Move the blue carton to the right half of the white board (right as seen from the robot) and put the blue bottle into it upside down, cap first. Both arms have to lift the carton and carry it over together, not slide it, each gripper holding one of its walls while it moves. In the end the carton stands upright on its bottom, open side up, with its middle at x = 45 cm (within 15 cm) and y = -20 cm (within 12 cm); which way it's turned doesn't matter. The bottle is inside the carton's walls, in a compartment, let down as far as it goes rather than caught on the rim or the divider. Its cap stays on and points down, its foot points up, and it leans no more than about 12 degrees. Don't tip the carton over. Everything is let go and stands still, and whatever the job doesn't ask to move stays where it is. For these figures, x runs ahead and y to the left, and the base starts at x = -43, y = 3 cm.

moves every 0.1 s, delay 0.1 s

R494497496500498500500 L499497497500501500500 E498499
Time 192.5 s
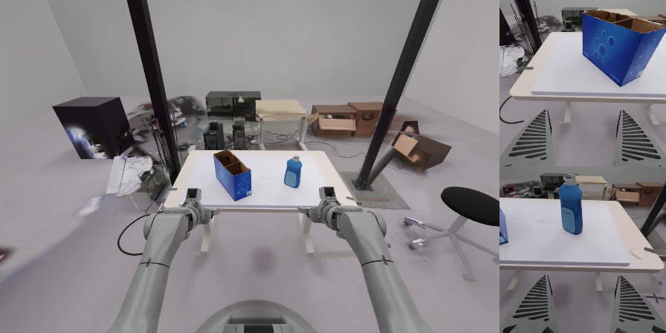C533 R574657412501565576600499500119e562598265 L457658410500565576600500500119e446598263 E500533

R488495491500497500500 L498495493500502500500
R473492479500493500492 L495492485499505500493
R462489470500490501492 L492489478498507500493
R458488465500488501490 L488486475498508501490
R456488464501488501494 L489485474499508501493
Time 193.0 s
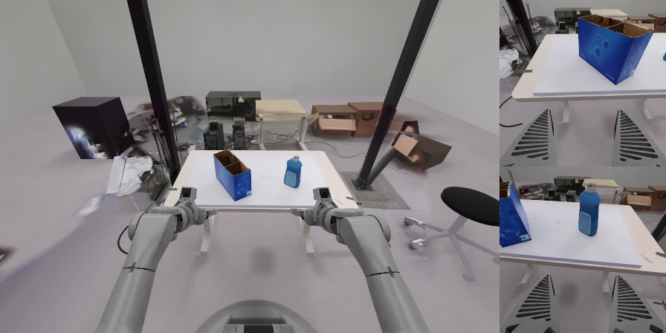C533 R562651404492563577599499511109e563599257 L456652404506565576600500492110e440597259 E500533

R455487463501488501491 L488485474499508501491
R455487462500487501494 L489486473498509501494
R456486463500487500490 L489486473498509501490
R456486464500488500493 L489485473498508501493
R455486464500488501491 L489485473498508501491
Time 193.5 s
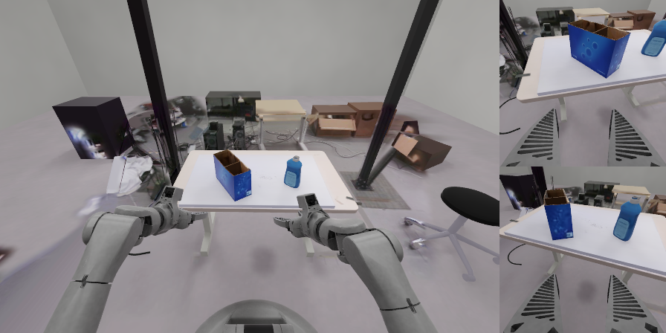C533 R539642386474562574595500533092e568600243 L451643392517566573597500477092e426593251 E500533

R455486464500488501494 L490485474498509501494
R456486464500487501490 L490486474499509501491
R456485464501487501493 L490486474499508501494
R456485465501488500491 L492485473498508501490
R455485464500488500494 L492484474498509501493
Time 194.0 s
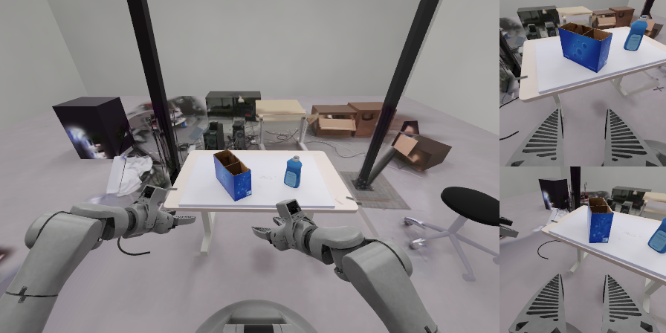C533 R515634369457560568585501553075e573600236 L446634380527568568593500463076e413585242 E500533

R457484466501488500491 L491486474498509501491
R458483468501488500493 L491486474499509501494
R458482469501488500490 L492485474499509501490
R458481470502488501493 L493485473499509501493
R460482471502488501491 L493486474499509501491e481473484
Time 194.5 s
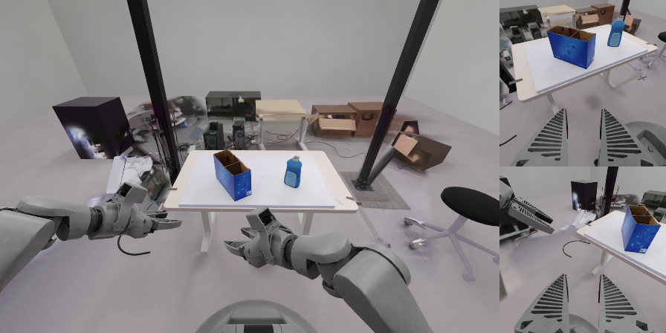C533 R492626350442559557571501570058e576600235 L441625367536569562586500449058e403575235 E500533

R461483471501489500494 L494487475498509501495e483473485
R472487481501492500500 L495492481498506501500
R484490491502495500500 L497496488499504500500
R492495495 L500499493
R498498499 L500501497
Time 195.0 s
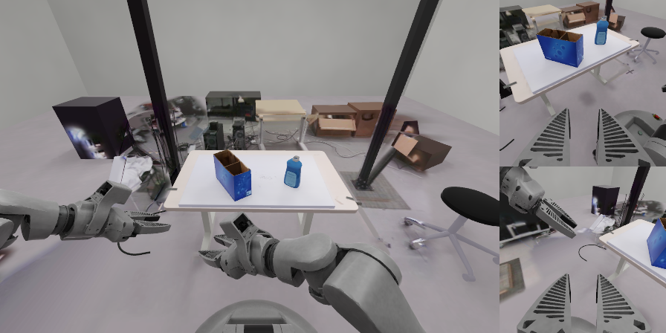C533 R477620338434557549560501580050e576600239 L439620359542570557580500440050e397566229 E500533

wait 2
B505501497
B510502495
B515503494
B519504494
B521504493
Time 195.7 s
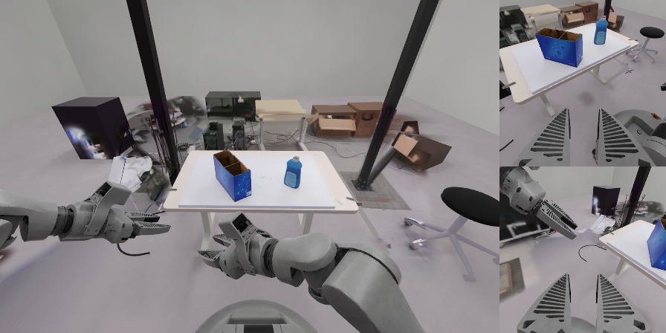C534 R469624336434557549560500580050e567604237 L431624357543570556579500439050e388570227 E500533

B521505493
B521505493
B521506493
B521506493
B521506493
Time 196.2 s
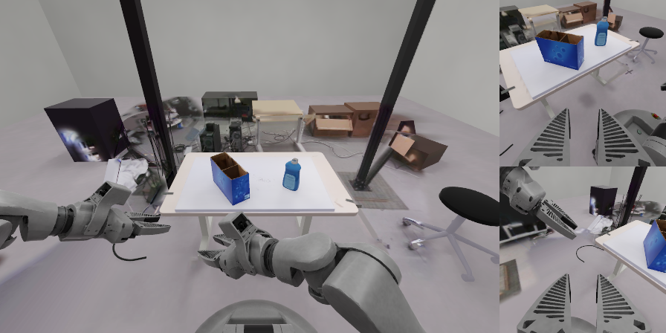C533 R470623337435557550560500580050e568604236 L432624357544570556579500439050e388569228 E500533

B522506493
B522505493
B522505493
B521505493
B521506493
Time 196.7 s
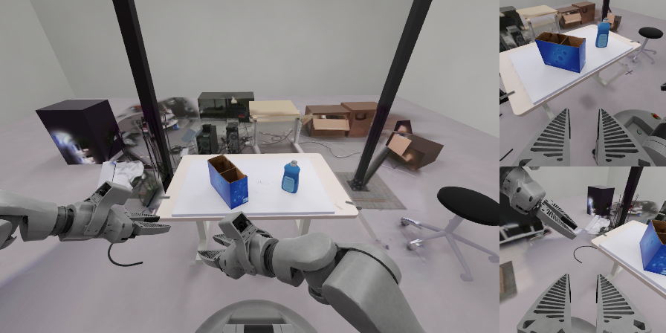C533 R471622338434557549560500580050e570603238 L433623358543570556579500439050e391568228 E500533

B521506493
B521506493
B521506493
B521506493
B521506493
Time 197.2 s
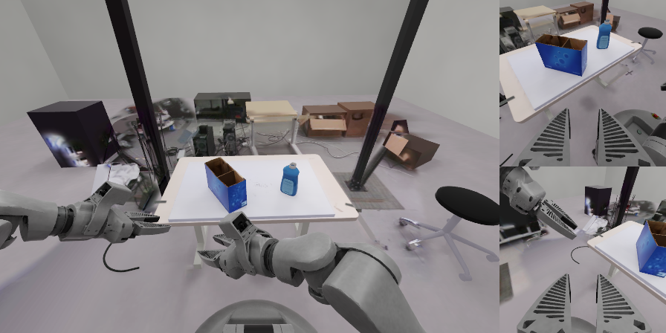C534 R468629336434557549560500580050e567609236 L430629356543570557580500439050e387575226 E500533

B521506493
B521505493
B522505493
B522505493
B522506493
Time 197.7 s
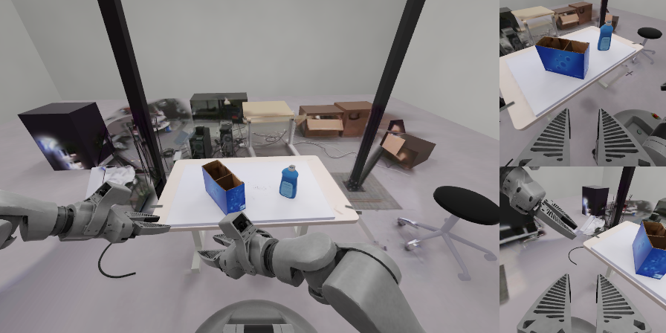C533 R469624337434557549559500580050e569605238 L431625357543570557580500440050e389570227 E500533

B521506493
B521506493
B521506493
B521506493
B521506493
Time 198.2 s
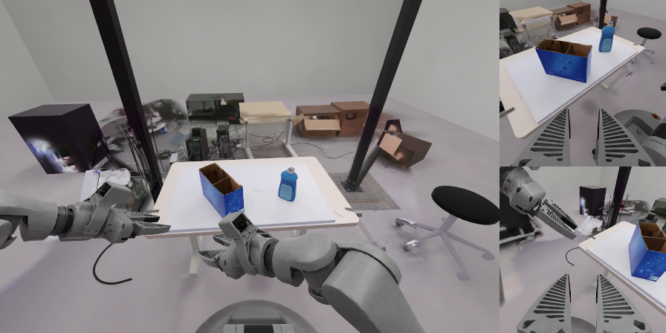C534 R469625334434557549560500580050e568606235 L431626354543570557580500440050e389571224 E500533

B521506493
B521506493
B521506493
B521505493
B521505493
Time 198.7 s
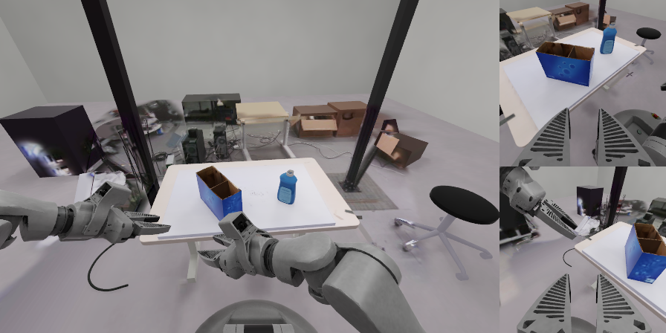C534 R468624339435557550560500580050e566605238 L430625359544570556579500439050e387570230 E500533

B521505493
B521506493
B521506493
B521506493
B521506493
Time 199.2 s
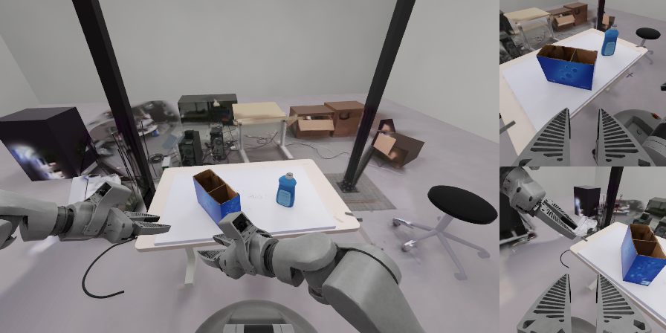C533 R469624338435557550561500580050e567605238 L431625358544570556579500439050e388570229 E500533

B521506493
B521506493
B522506493
B522506493
B522506493
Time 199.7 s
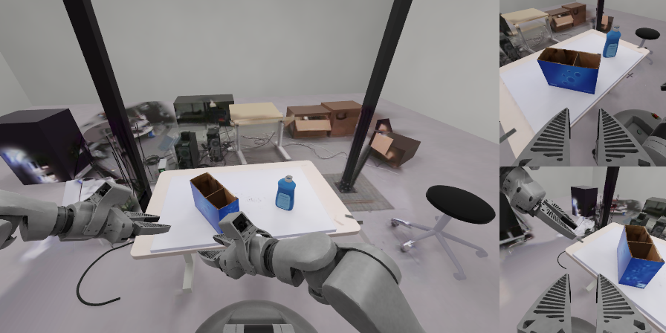C534 R470623337434557549560500580050e569604238 L432623357543570557580500439050e390569228 E500533

B521506493
B521506493
B521505493
B521505493
B521505493
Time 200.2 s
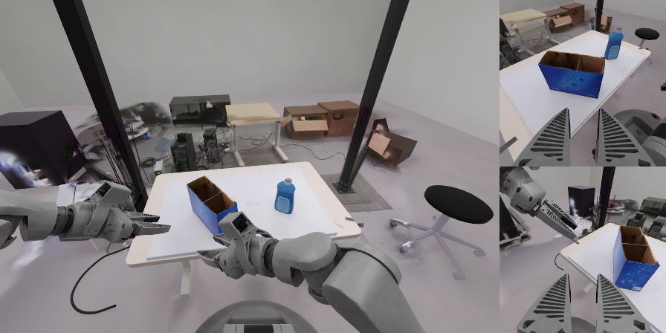C534 R470625335435557550561500579050e568606235 L432626356544570556579500438050e388572227 E500533

B521506493
B521506493
B521506493
B521506493
B521505493
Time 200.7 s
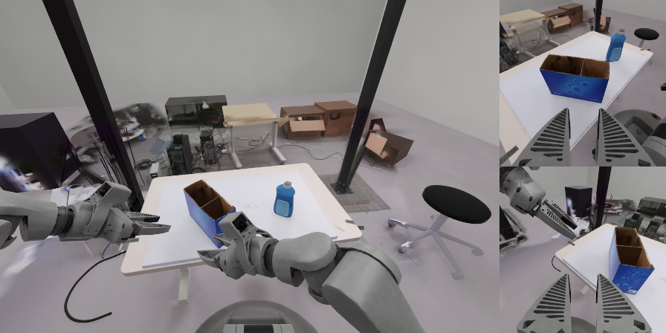C534 R469624336434557549560500580050e568604236 L432624356543570556579500439050e389570227 E500533

B521505493
B521505493
B521505493
B521505493
B521505493
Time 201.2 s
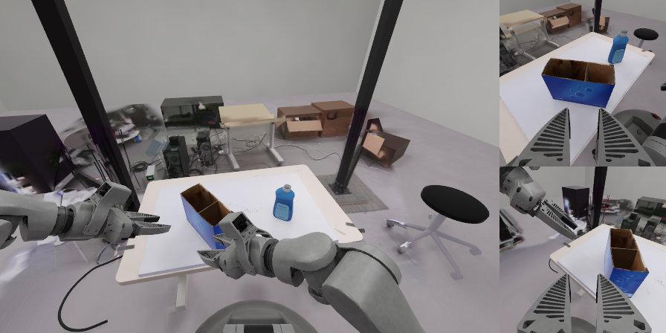C534 R473627338435557550561500579050e570608237 L435627358544570556579500438050e391573229 E500533

B521505493
B521505493
B521505493
B521505493
B521505493
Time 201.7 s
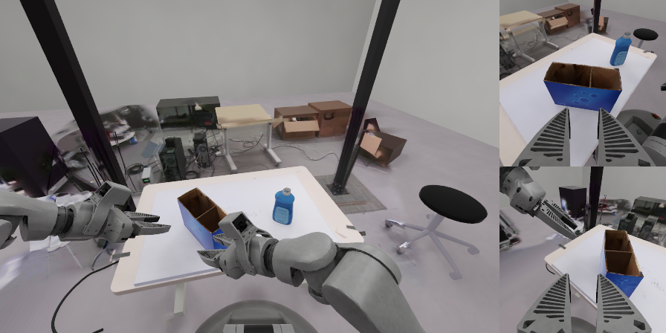C533 R471622336435557549560500580050e570603236 L434623356544570556579500439050e390569227 E500533

B521504493
B522504493
B522504493
B522504493
B522504493
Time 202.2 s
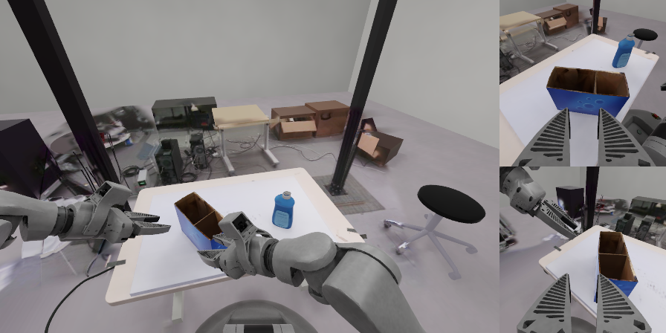C534 R468627336434557549560500580050e567608237 L430627356543570557580500439050e388573226 E500533

B521503493
B521503493
B521503493
B522502493
B522502493
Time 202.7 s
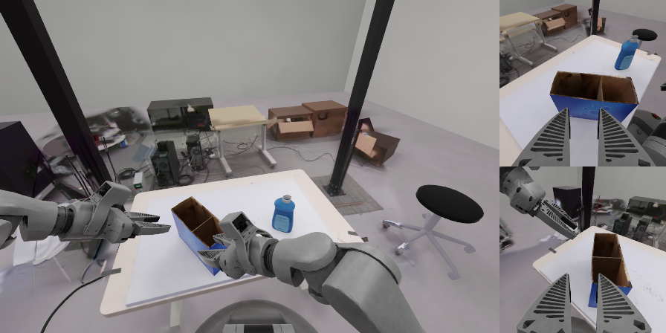C533 R469623337435557549560500580050e568603237 L432623357543570556579500439050e388569228 E500533

B522502493
B522502493
B522502493
B522502493
B522502493
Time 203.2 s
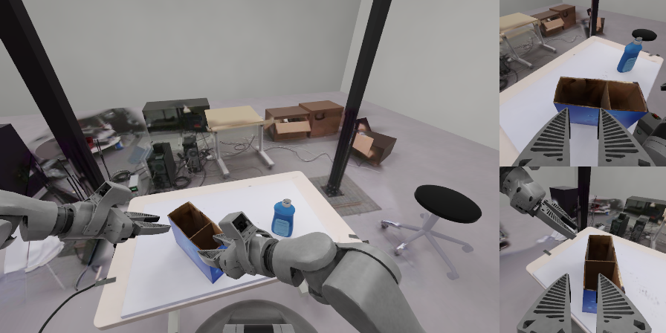C534 R469626337435557549560500580050e567607237 L431627358544570556579500439050e388572229 E500533

B522502493
B522502493
B522502493
B522502493
B522502493
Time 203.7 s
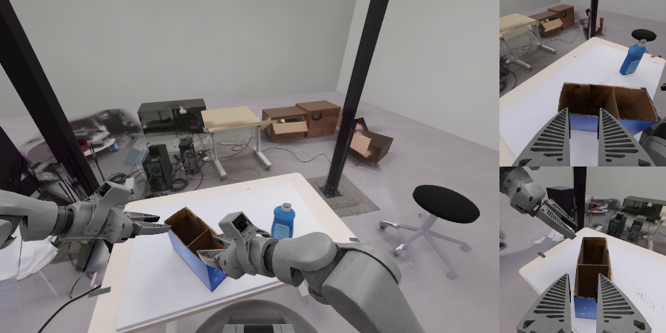C533 R473619335434557549560500580050e572600236 L435620355543570557580500439051e392565225 E500533

B522502493
B522502493
B522502493
B521502493
B517501495
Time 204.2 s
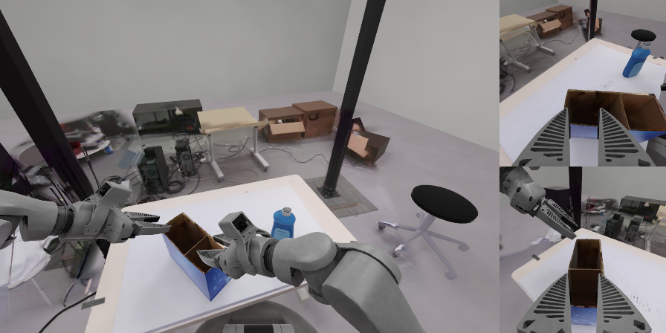C533 R469624338435557550561500580050e567604237 L432624358544570556579500438051e388570229 E500533

B512500497
B507500499
hold
hold
hold
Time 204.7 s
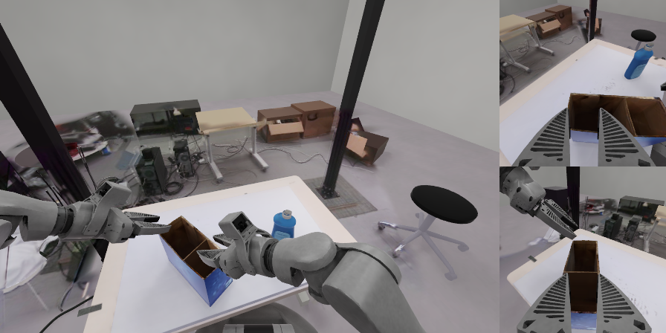C533 R469623340435557550561500579050e566604239 L432624360544570556579500438051e388570232 E500533

hold
R496501499500501500500 L500501505
R491502498 L501501510502501499500
R481504495499503500500 L503501522505502496500
R473505494499504500500 L503503531507502494500
R471509494500504501500 L503505534508502494500
R474514494500503500500 L503508534508502495500
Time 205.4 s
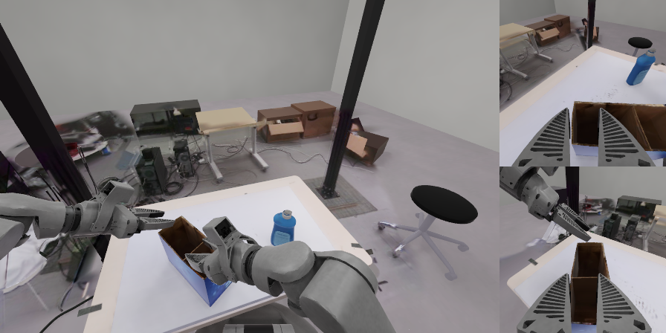C533 R461625338437557552564500577050e560604237 L433626369549564559577499436051e389572236 E500533

R482521494 L501515524505502497500
R491524498499502501500 L499520515503501498500
R497526499 L499523508
R500527499 L500524504
R502526500 L499523503
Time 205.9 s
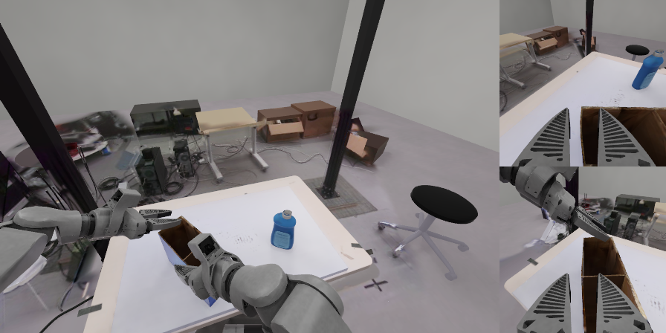C533 R454635336438557554566501575050e557603231 L434636377554558561575499434051e391577240 E500533

R502526499 L499522502
R502519499 L499516502
R501513499 L499510502
R500507499 L500504503
R501504499 L500501502
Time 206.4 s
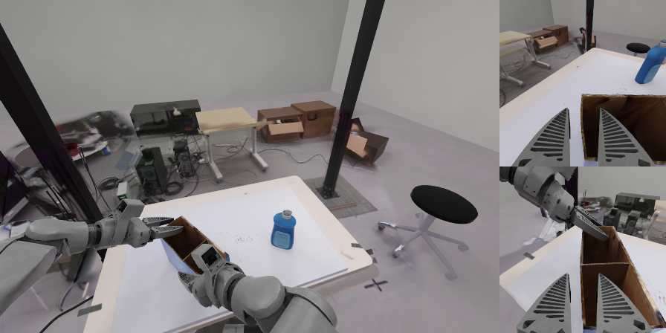C533 R454644336438557554566500575050e559603228 L434644377554558561575499434051e393579241 E500533

R501502499 L500500502
L500500502
hold
hold
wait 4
R500500500500500500460 L500500500500500500460
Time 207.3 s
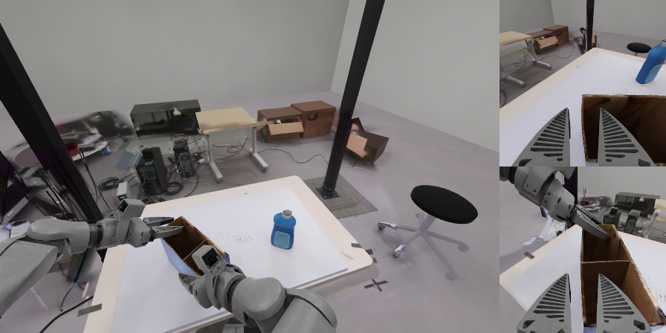C533 R454644336438557554566501575050e560603228 L434645377554558561575500434051e393579241 E500533

R500500500500500500460 L500500500500500500460
R500500500500500500471 L500500500500500500470
R500500500500500500494 L500500500500500500494
L500500500500500500495
L499500500500500500495
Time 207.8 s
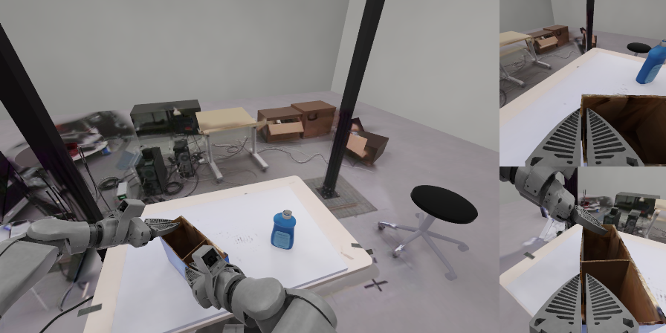C533 R454644336438557554566501575005e559603228 L434645378554558561575500434006e393579241 E500533

L499500500500500500495
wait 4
R501495501 L500495500
R501490501 L500490500
R501478502 L500478501
R501469503 L499469502
R506471517501498499496 L503471514500499500496
R512476531 L507476527500498500496
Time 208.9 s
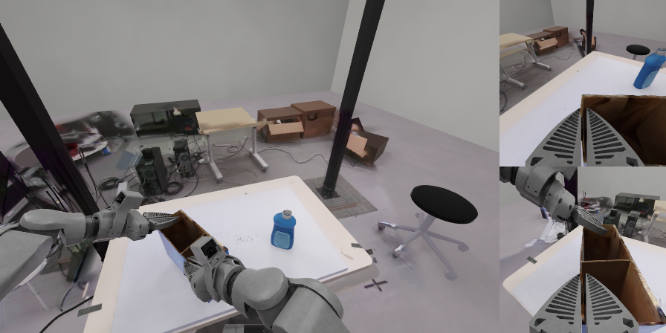C533 R455636337438557553565502576005e558603232 L435636379554558561575499434005e392578243 E500533

R518485544501498499496 L511483539501497500496
R520492549501497500496 L512490545501496500496
R520496551501496499496 L512495546501496500496
R520496551502497499496 L512494547501496500496
R521495551502497500496 L513494546501496499496
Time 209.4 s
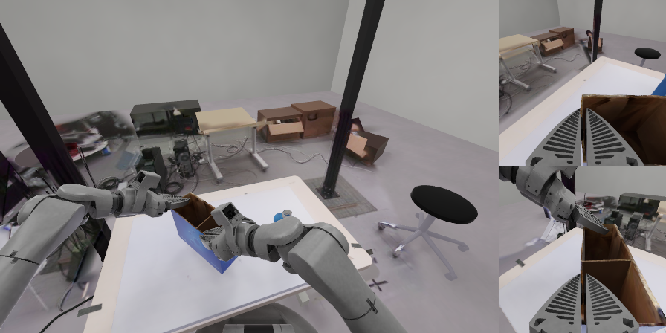C533 R463632357435558549561502579005e561604252 L441632398550558564579500438005e394579259 E500533

R522496551502497500496 L514494546500496499496
R524496550502497499496 L516495545500496500496
R525495549502497499496 L517494544501496500496
R528496548501497499496 L520494542501496499496
R531496547501497500496 L522495541500496499496
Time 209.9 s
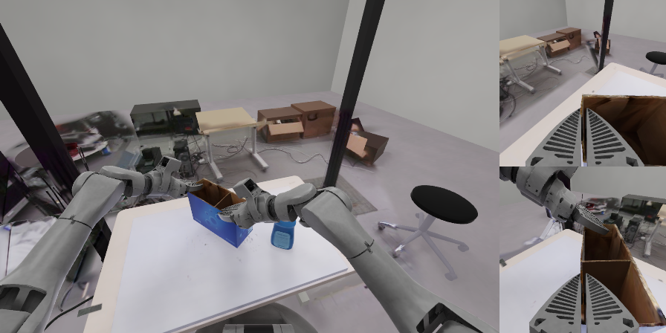C533 R475632380432558545556501583005e569600271 L450632419546558567583501444005e402580278 E500533

R534496544501497500496 L526495538500496499496
R536496542501496499496 L528495536500496499496
R540496539501497499496 L532496532500496500496
R543496536501497499496 L536496529501496500496
R546497529501497499496 L540497523501497499496
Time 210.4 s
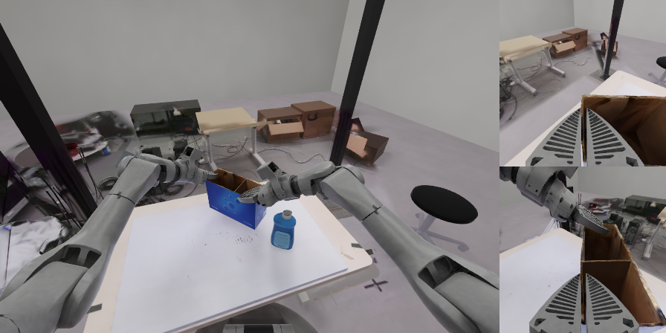C533 R492632399429558541551501586005e577593286 L465632437541558570586500449005e415580294 E500533

R549496525501497500496 L542497519500497499496
R550497520501497500496 L544498514500497500496
R551497516 L545498510500497500496
R546503513500498499496 L541505507499497499496
R541509511 L536511506
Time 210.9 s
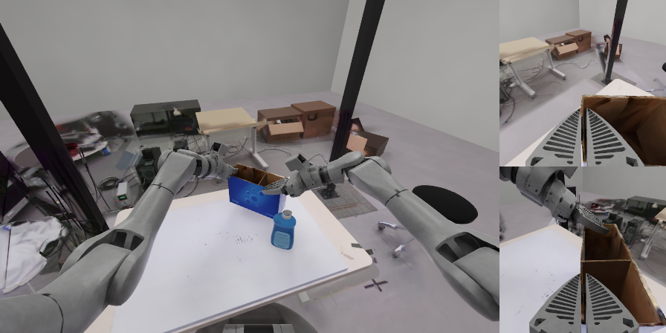C533 R516632408427557537546501589005e585586292 L487632444537557573589500454005e429580302 E500533

R527516509501499499496 L523518504
R515522506 L512522502500499500496
R507523504 L503524500
R503522502 L500524499
R501516501 L499519499
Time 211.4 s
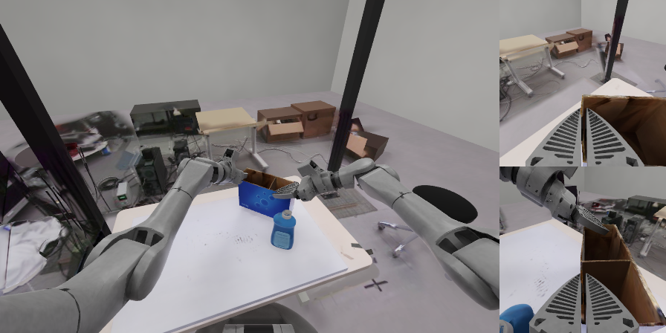C533 R525640410426557536544501590005e586584295 L495640446536557573590500456005e437580305 E500533

R501511502 L498513499
R501505502 L498507499
R502502502 L499504499
R502501502 L499503499
R502501502 L498503499
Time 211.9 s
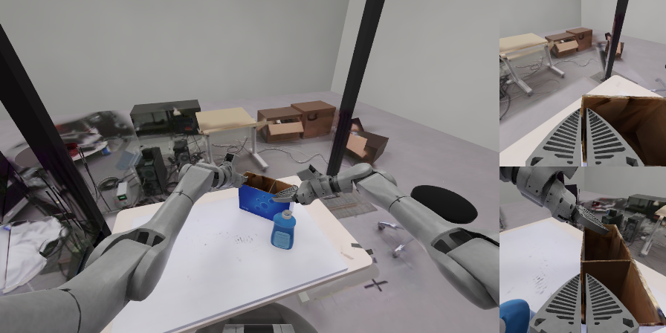C533 R525644410426557536544501590005e584584295 L495644446536557573590500456005e437580305 E500533

R502501502 L498503499
R502501502 L499503499
R502501502 L499503499
R501501502 L498503499
R501500502500500499534 L498502499500500500535
R502500502500500499534 L499502499500500500535
R500500501500500500523 L499502499500500500524
R499500499500500500505
R499493499 L499494499
R499487499 L500487499
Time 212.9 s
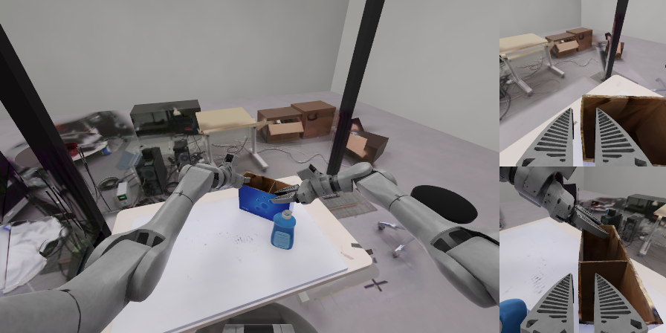C533 R525643411427557536545500589038e584584295 L495644446536557574590500456038e437580304 E500533

R500474499 L500473499
R500462498 L500463500
R503455496497501504500 L502456496499503501500
R507453494495503508500e519491499 L504451493499506502500
R513463492491507513510e518495494 L510461481499513505512
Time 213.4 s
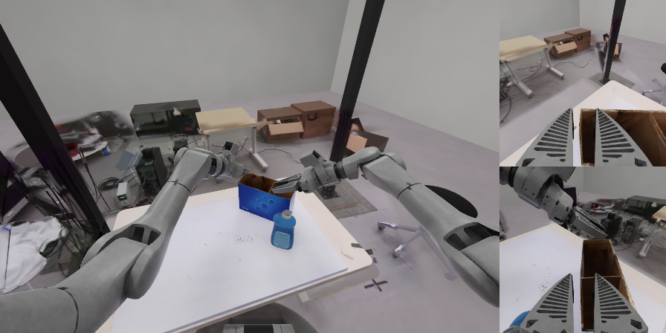C533 R526628410425556536546504589038e589583295 L496629444538559572588500453038e435579305 E500533

R520473492488511516510 L515474470498520507512
R520487488486511518512 L512488467497522509515
R519494485486510518508 L510493468497522509510
R519498485485510519511 L511496469497521509514
R518499485485511519508 L512495470497522508510
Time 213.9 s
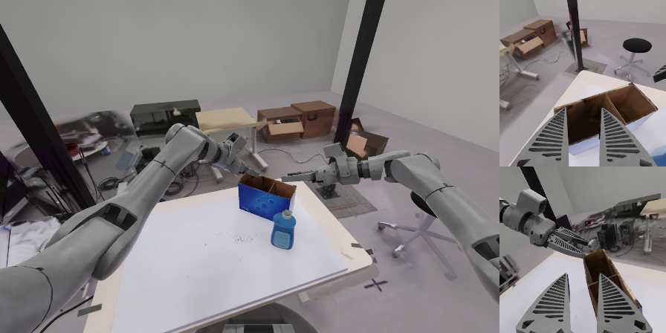C533 R535614407418540540555536575055e594583290 L504623427552569551565507424058e424568311 E500533

R517500485485511519511 L513495470497522508514
R517501484485510519508e504509481 L511495471498522508510
R517501485486510519511e503509482 L513495471498522508514
R521502487486511518508 L513496470498522508510
R518502485485510519510 L515496470498522508513
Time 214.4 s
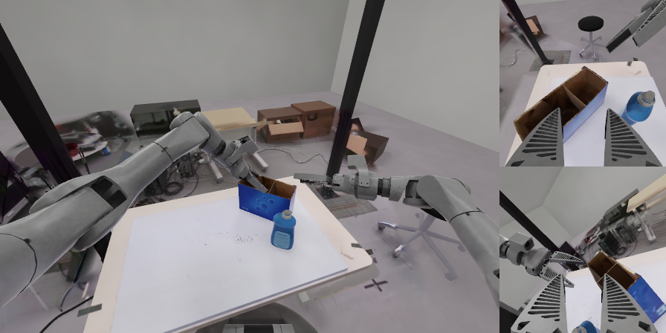C533 R546611401416521550549570552072e595588282 L512624408556579523527508404079e422554318 E500533

R516502485485510519508 L515497470498523508510e513464518
R517501486485510519511 L517497470498523508514e518462518
R515501485486510519508 L515493474498522508510
R515500485486510519511 L518497472497522507513
R514500485486510520508 L518502471498522507509
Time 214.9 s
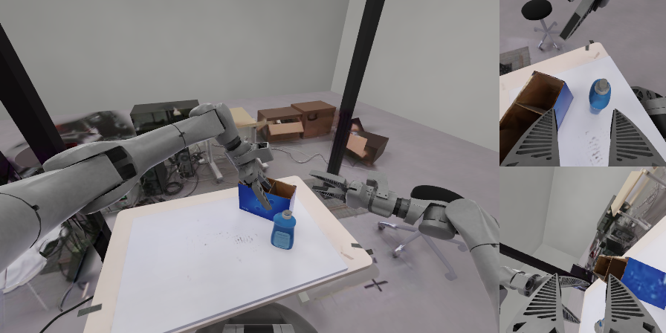C533 R557610396422508563529593524088e591593274 L519627390547588496486503401100e430540325 E500533

R513499486487509519510e488511482 L512505481499514505507e523479508
R511499486487509519507e488511481 L508503493500507501500
R514504489490507512506 L504501501
R505504491494504508500 L503500500
R503499496497502505500 L502499500e502489502
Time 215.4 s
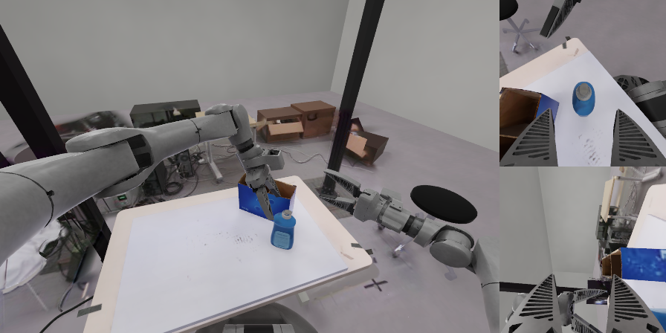C533 R564609391432501573503600502100e585598268 L523631383540591487468500405108e438534328 E500533

R500500497e503501493 L502499499e502489502
R501498499e505500493 L500493505
R503500500 L501498500
R502499500 L500502498
L500501498
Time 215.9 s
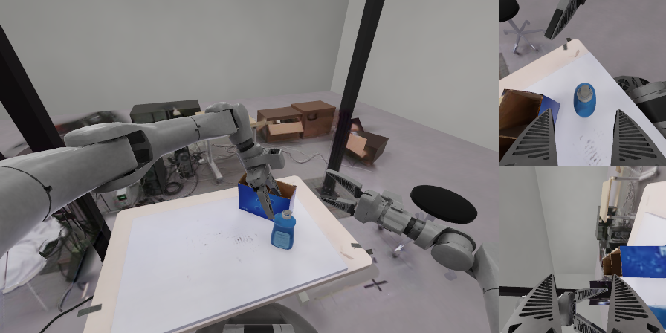C533 R564609390432501573501600500101e585598266 L523630383540591487468500405108e439532328 E500533

hold
hold
hold
hold
hold
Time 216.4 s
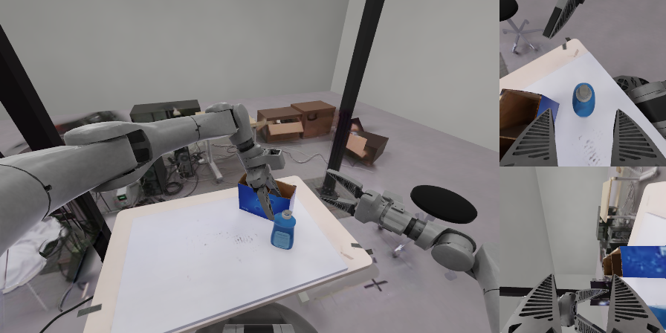C533 R565609390432500574500600500101e585598266 L523630383540591486468500405108e439532328 E500533

hold
L502505499
L504509499
L508519497
L511527495e516503501
L512530493e518503501
L512522499
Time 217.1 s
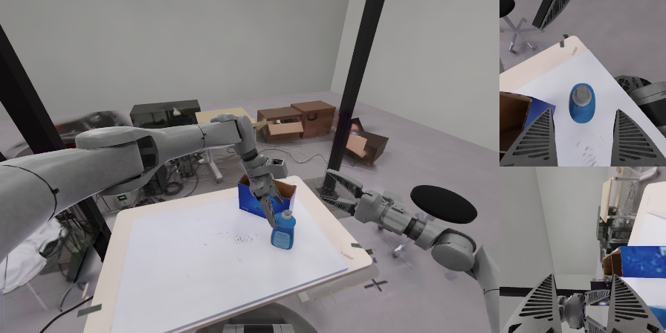C533 R565609390432500574500600500101e585598266 L526639381540591486468499405108e443534328 E500533

L512521498
L511523495
L508521495
L507520495
L505515496
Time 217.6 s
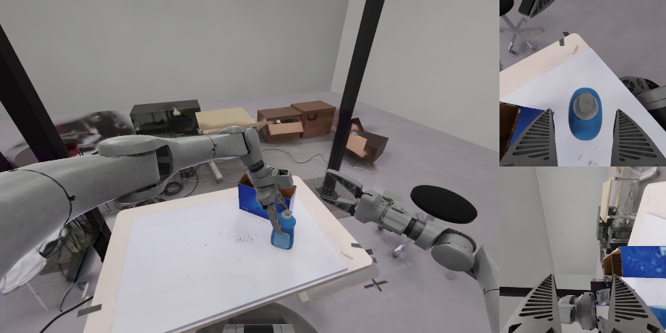C533 R565609390432500574500600500101e585598266 L532648381541590487468500405108e450537328 E500533

L503511497e510499500
L501506499e506496500
L501498503
L501498501
hold
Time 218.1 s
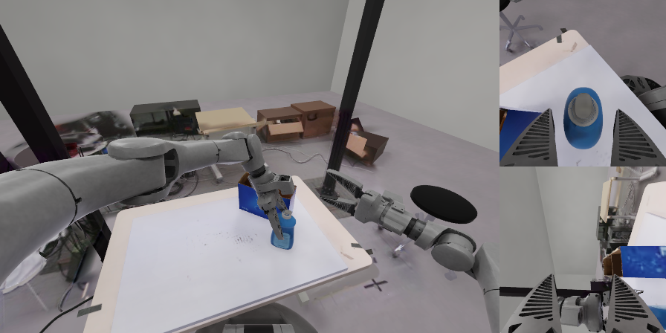C533 R565609390432500574500600500101e585598266 L532652380540591486468500405108e454538328 E500533

hold
hold
L500500501500499500460
L500500501500499500460
L500500500500499500460
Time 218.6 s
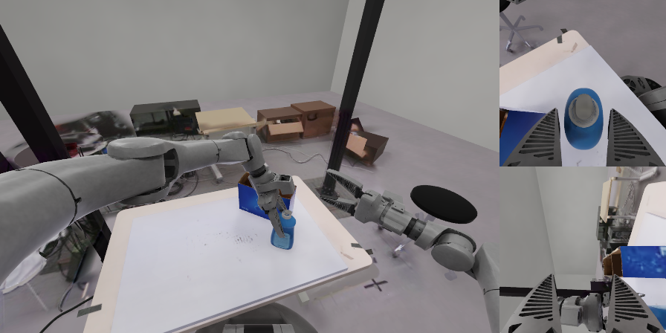C533 R565609390432500574500600500101e585598266 L533652380540591487468500405077e454538328 E500533

L500500499500500500460
L500500500500500500460
L500500500500500500460
L500500500500500500460
hold
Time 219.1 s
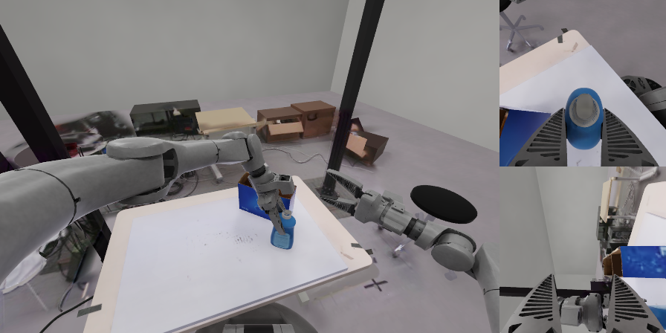C533 R565609390432500574500600500101e585598266 L532652380540591487469500405063e453537328 E500533

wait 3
L500493500
L500487500
Re509499490 L499472500
Re513499487 L499461500
R505503499 L498454505499498499490
L497452507497496498490e490472502
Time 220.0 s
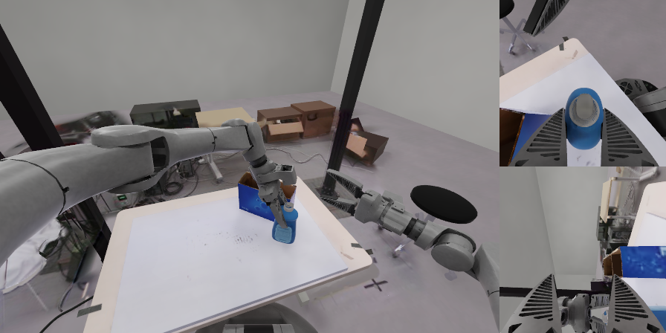C533 R565609390432500574500600500101e588598263 L533640379541590486469500405063e448532329 E500533

L495455514493491494490e492478501
R498501500e516496485 L492457521490486490490
Re519495483 L490468524488483488490
R506503500 L489477522487483488490
L490486518487483487490
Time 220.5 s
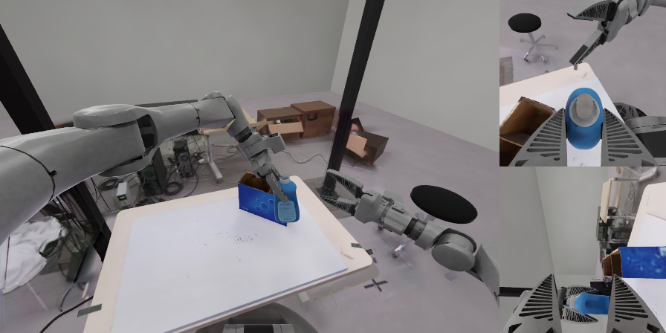C533 R565609390432500574501600500101e592597260 L531618388558580483488487401063e445525329 E500533

R498500499 L492489516486483487490
Re515495488 L489495514486483487490e505508500
Re516494488 L492495513486483487490
R504502500 L488496516488483488490
L492498511487483487490e483517497
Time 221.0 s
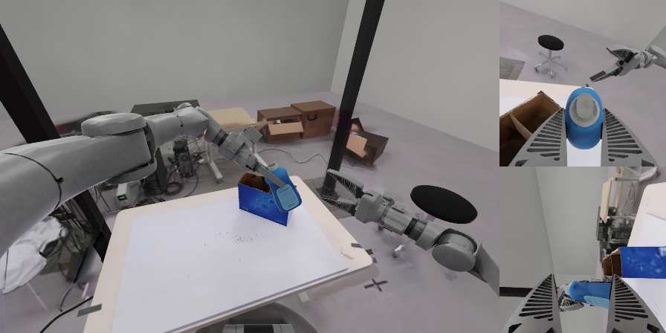C533 R565609390432500574501600500101e595596258 L528611397580558487512464408063e445529329 E500533

L489504508485483488490
L488505507486484488490
Re511495493 L491506505486484488490e458531487
Re511495493 L491508502485483488490e455535482
R503502500 L492517496484484488490
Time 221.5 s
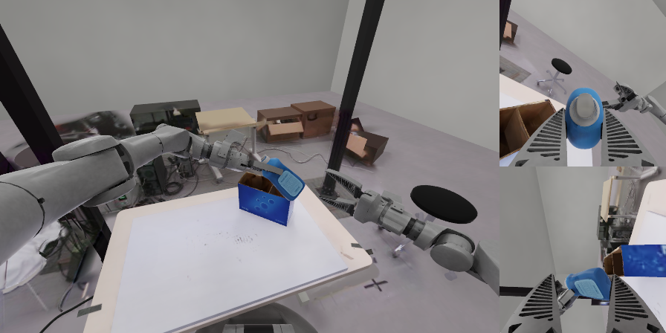C533 R564609390432500574500600500101e597595257 L525607403594534503525439425063e431539325 E500533

L491514496485484488490
L495511496485484488490
L496514492484484488490
L499514490485484488490
L500515488485485488490
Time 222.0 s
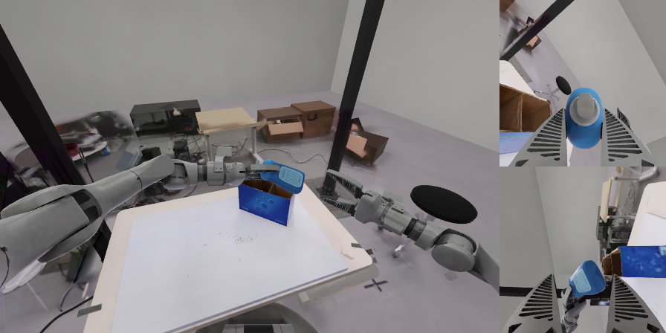C533 R565609390432500574500600500101e598595256 L524607405595515527526416452063e414557312 E500533

Re506497496 L503514488485485487490
Re507497496 L505512489486484487490e492543456
L507511488486484488490e497544454
L512511484485485487490
R496499503 L514508484486485487490
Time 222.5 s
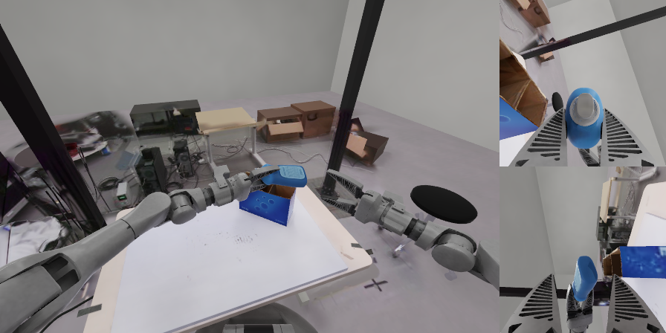C533 R565609390432500574500600500101e599594256 L524608403585503552515403480062e408576292 E500533

R494499506 L513505487486485487490
R488499514 L511503490490489490490
R482498521 L508502492494493493490
R480497524 L504501496497497497490
R480497525 L502501497
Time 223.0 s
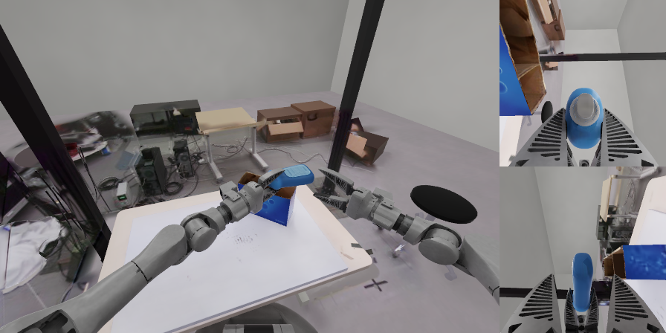C533 R559609395432500573500600500101e596595259 L529609399574500567501400499062e412588278 E500533

R481499525
R482499524
R487498518
R492498513
R497501507
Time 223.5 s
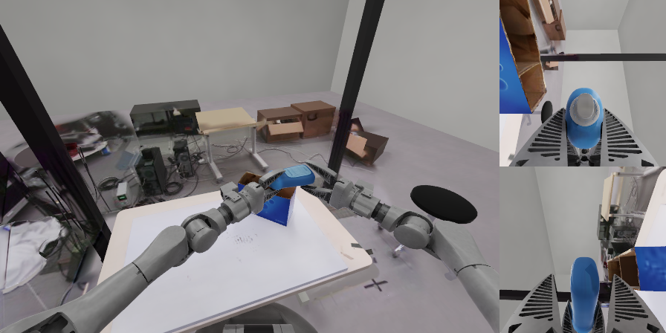C533 R550608405432500573499600500101e591596267 L529609399574500567501400499062e412588278 E500533

R499501503
R500502502
R500502501
hold
hold
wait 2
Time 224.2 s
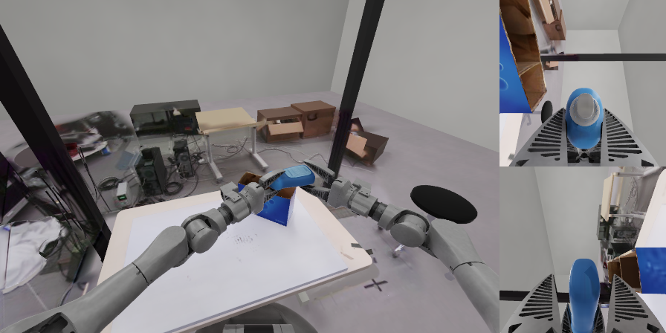C533 R549609406432500574500600500101e591596267 L529609399574500567501400499062e412588277 E500533

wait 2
R501500499501502500500
R501500498501503500500
R502502494500506501500
R504502493499509501500
R502502493499507501500
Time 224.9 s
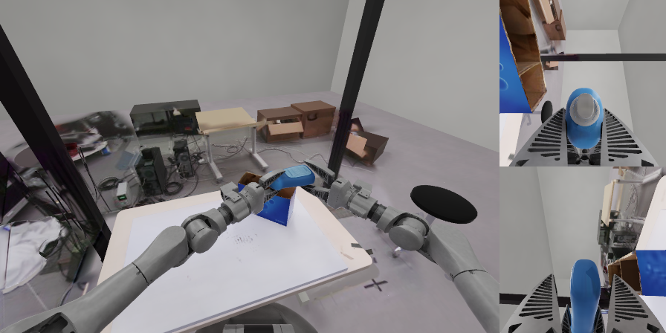C533 R550608406437500578501600501101e589598263 L529609399574500567501400499062e412588277 E500533

R502502494500505501500
R503500497
R502502498
R502501499
R502500500
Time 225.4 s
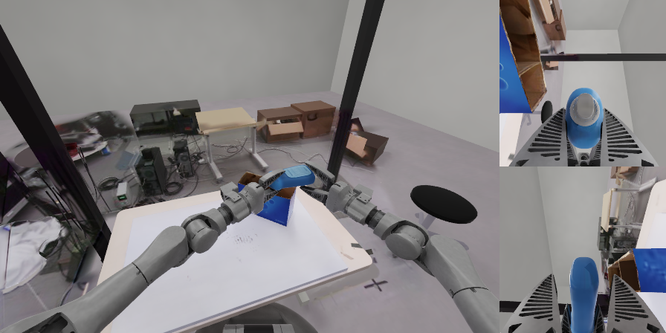C533 R550609404441499581499600501101e586600256 L529609399574500567501400499062e412588277 E500533

R502500500
R502501500
hold
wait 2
R501500500500500500460
R501500500500500500460
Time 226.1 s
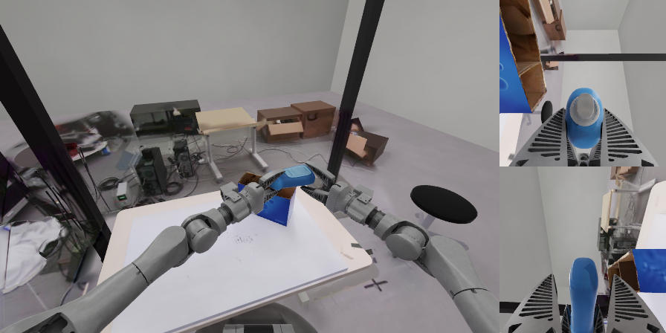C533 R550609404442499581499600501091e586600256 L529609399574500567501400499062e412588277 E500533

R500500500500500500460
R500500500500500500460
R500499500500500500460
R500499500500500500460
R500499500500500500460
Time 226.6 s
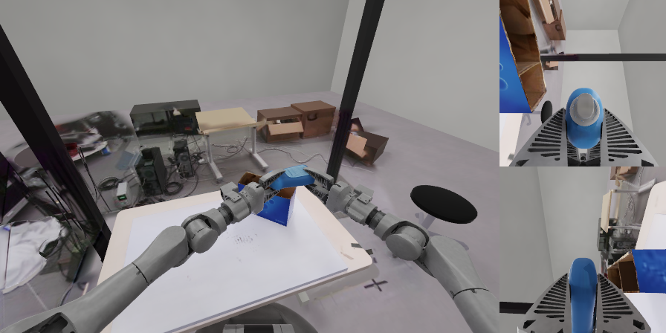C533 R551609404442499581500600501048e586600256 L529609398574500567501400499062e412588277 E500533

R500499500500500500460
hold
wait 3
L500501500500500500533
L500501500500500500533
L500500500500500500528
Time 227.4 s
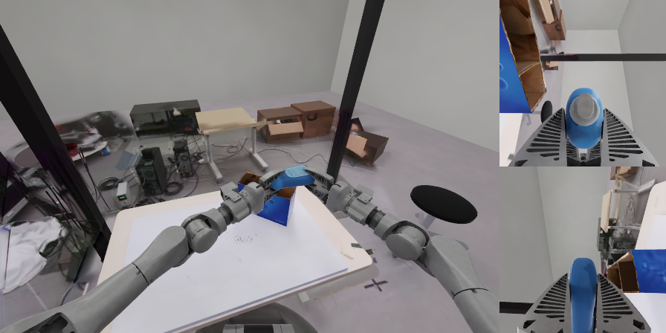C533 R551609404442499581500600501048e586600256 L529609399574500567501400499077e412588277 E500533

L500500499500500500506
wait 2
L499499500
hold
L496499496
L492500491
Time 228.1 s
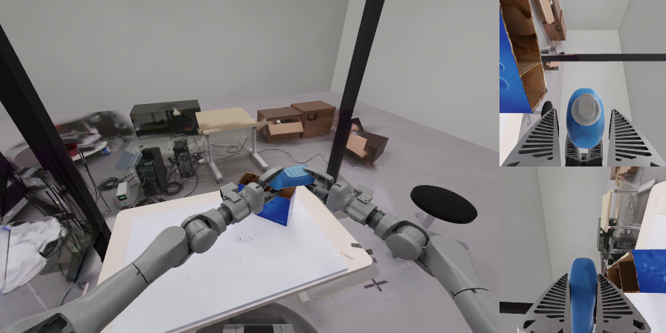C533 R551609404442499581500600501048e586600256 L529609398574500568501400499093e411588276 E500533

L482501483
L475501476
L472503470
L471504468
R497498502501499497490 L472504468
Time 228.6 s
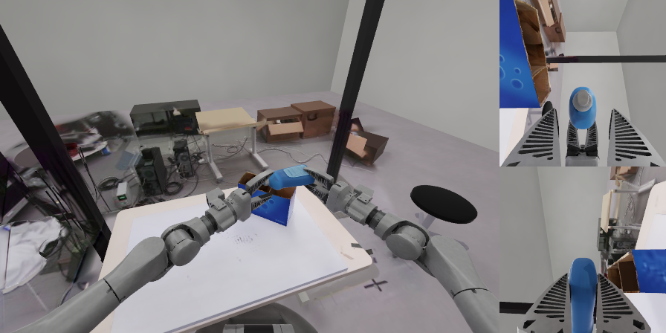C533 R551609404442499581500600501048e586600256 L517608389573499568500400499093e403585267 E500533

R493496503503498495490 L474505468e481488469
R485490508507495488490 L482505475e488492476
R478484512510493483490 L491506481
R477478515512492481490 L497502490
R477478516513492480490 L500501495
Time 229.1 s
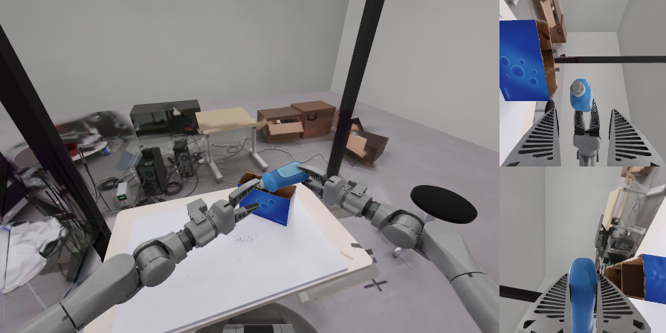C533 R544606407436503577518598511048e589598261 L507609379573500568501400499093e395581257 E500533

R478478517513492480490 L502500498
R478478518513492480490 L502499499
R478478518513492480490 L501499498
R479479518514492480490 L501499498
R479480518514493480490
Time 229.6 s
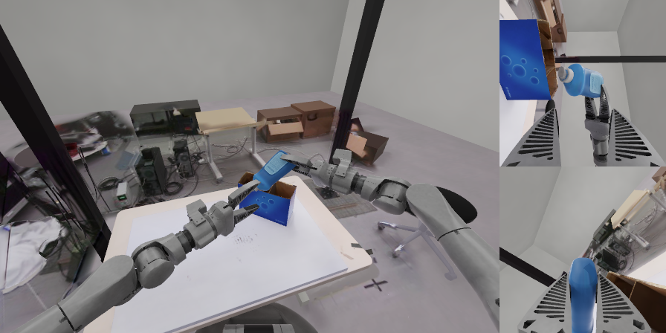C533 R532599414428513568547581535048e594592275 L507610378574500568501400499093e395580256 E500533

R480481519513493481490
R479482519513492481490
R481484520513492480490
R482485520513493480490
R482485521514493481490
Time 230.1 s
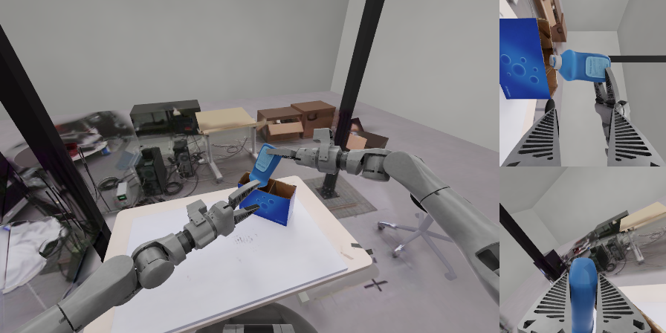C533 R520595421425526561565550557048e595583289 L507609378574500568501400499093e395580256 E500533

R481487521514492481490
R482488521513492480490
R482488521513493481490
R481488520513493482490e487483524
R486490515509495487490
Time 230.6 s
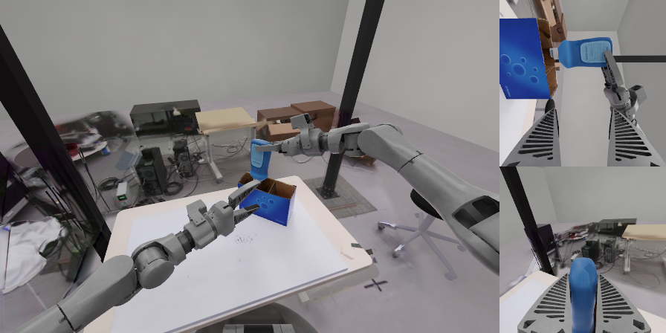C533 R511593430429539558567512573048e593574301 L507609378574500568501400499093e395580256 E500533

R489491510506497493490
R496496506503499496490
R499497503
hold
hold
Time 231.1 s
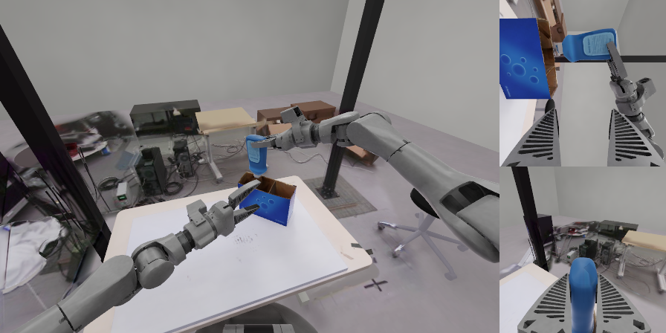C533 R507590433430542558564501576048e590571306 L507609378574500568501400499093e395580256 E500533

hold
hold
hold
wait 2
R501504499501499502490
R502507498503499504490
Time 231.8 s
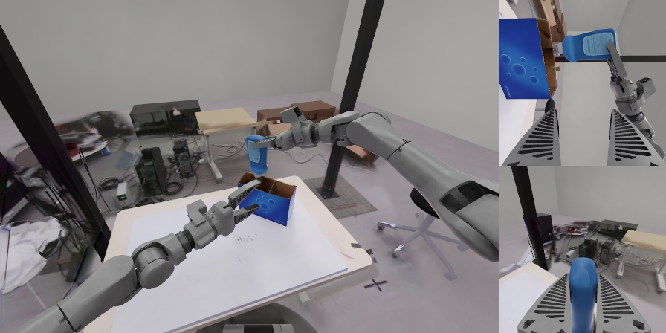C533 R507591434430542558564500577048e590572305 L507609378574500568501400499093e395580256 E500533

R505519496505500506490
R508528495506501507490
R506540495503501505490
R503544497
R500543498
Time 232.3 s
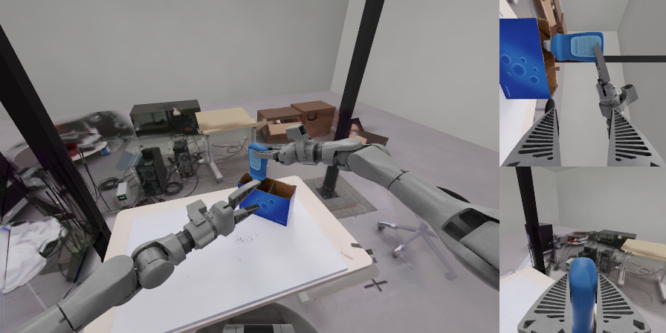C533 R509602433427531561564500577048e590580298 L507609378574500568501400499093e395580256 E500533

R499542499
R499539499
R499536499
R499532499
R499530498
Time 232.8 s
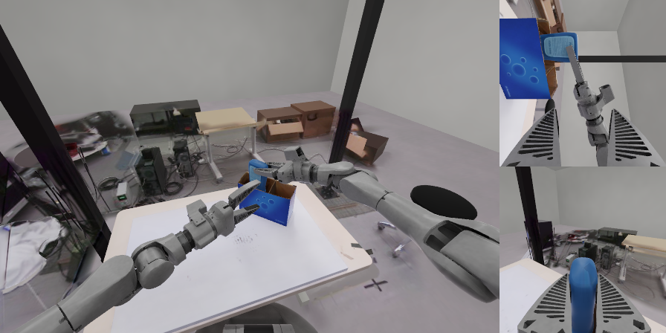C533 R509622433427531561564500577048e583584296 L507609378574500568501400499093e395580256 E500533

R499526498
R499522499
R498515500
R498507501
hold
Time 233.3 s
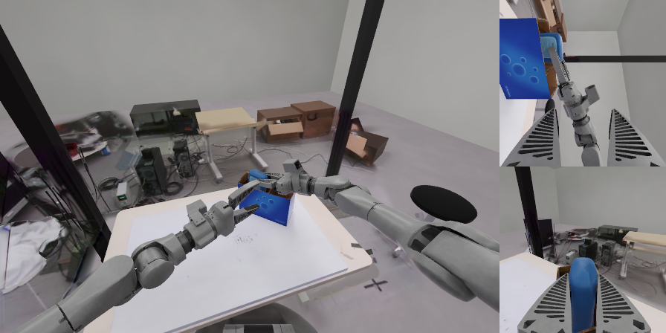C533 R509634432427532561564501576048e577585297 L507609378574500568501400499093e395580256 E500533

hold
hold
hold
R500501500
R500504500
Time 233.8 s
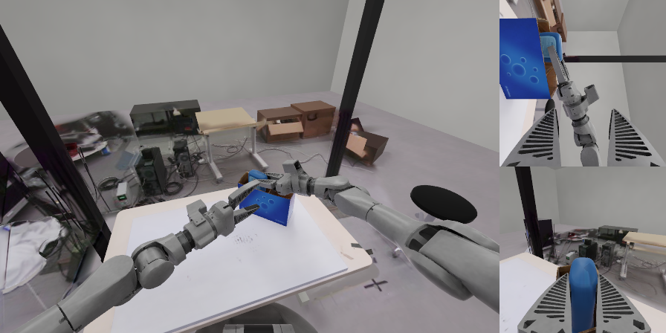C533 R509634432427531561564500576048e576585297 L507609378574500568501400499093e395580256 E500533

R500505500
R499505500
R500506500
R500500500
R500500500
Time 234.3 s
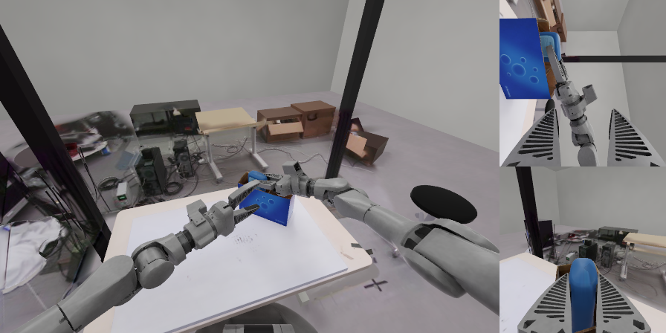C533 R509635432427530561564500577048e575585298 L507609378574500568501400499093e395580256 E500533

hold
R501503500
R502503500
R501502500500500500520
R501501500500500500520
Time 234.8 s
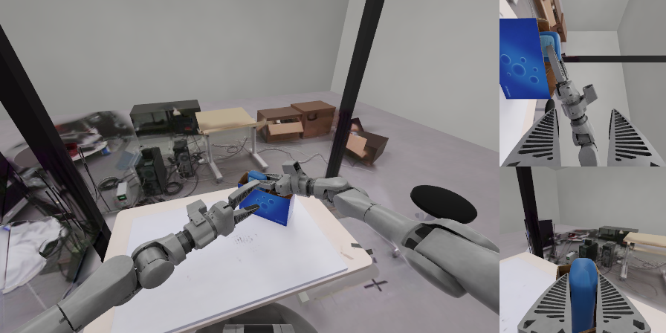C533 R509635432427531561564500577048e575585298 L507609378574500568501400499093e395580256 E500533

R501501500500500500518
hold
hold
hold
hold
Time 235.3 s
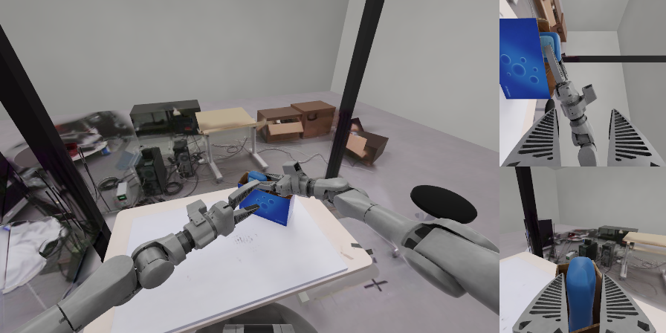C533 R509636432427531561564500577065e575585298 L507609378574500568501400499093e395580256 E500533

R501497498
R503496497
R510494493
R515491490
R519489487
R521490485
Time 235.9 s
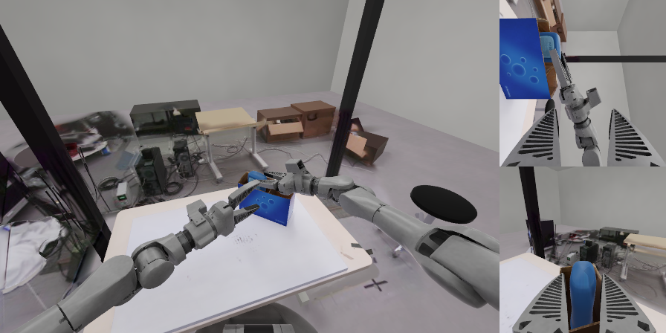C533 R512631429426530561563499577065e582586294 L507609378574500568501400499093e395580256 E500533

R526492481
R529493478
R530495477
R530496477
R523499482
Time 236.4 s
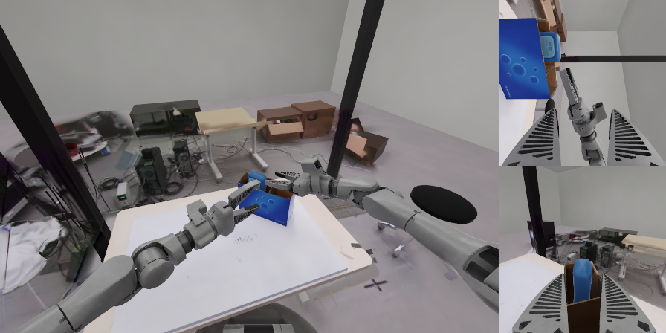C533 R524625420426530561564499577065e595586284 L507609378574500568501400499093e395580256 E500533

R516501487
R508501493
R503501498
hold
hold
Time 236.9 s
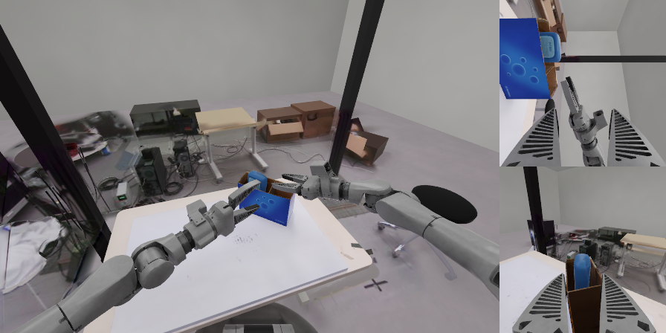C533 R529625416427531561564499577065e600586279 L507609378574500568501400499093e395580256 E500533

hold
hold
hold
hold
hold
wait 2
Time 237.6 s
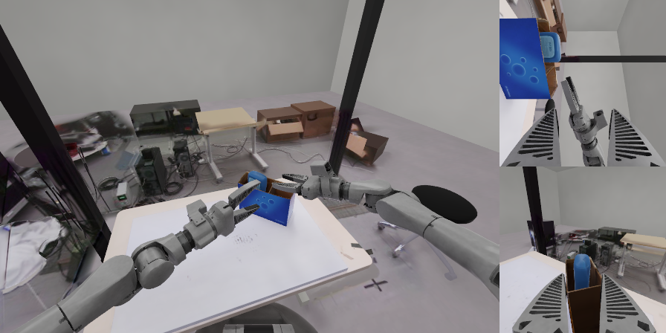C533 R529625416427531561564500577065e600586279 L507609378574500568501400499093e395580256 E500533

hold
hold
hold
hold
hold
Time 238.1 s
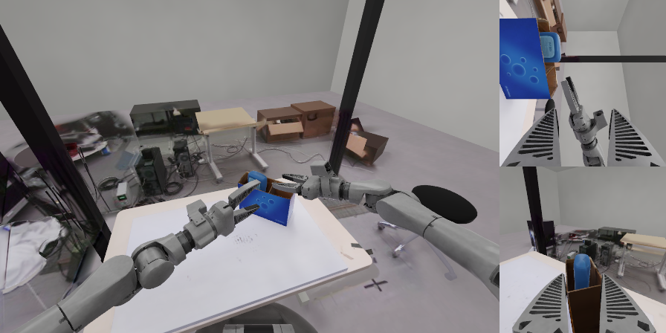C533 R529625416427531561564500577065e600586279 L507609378574500568501400499093e395580256 E500533

done
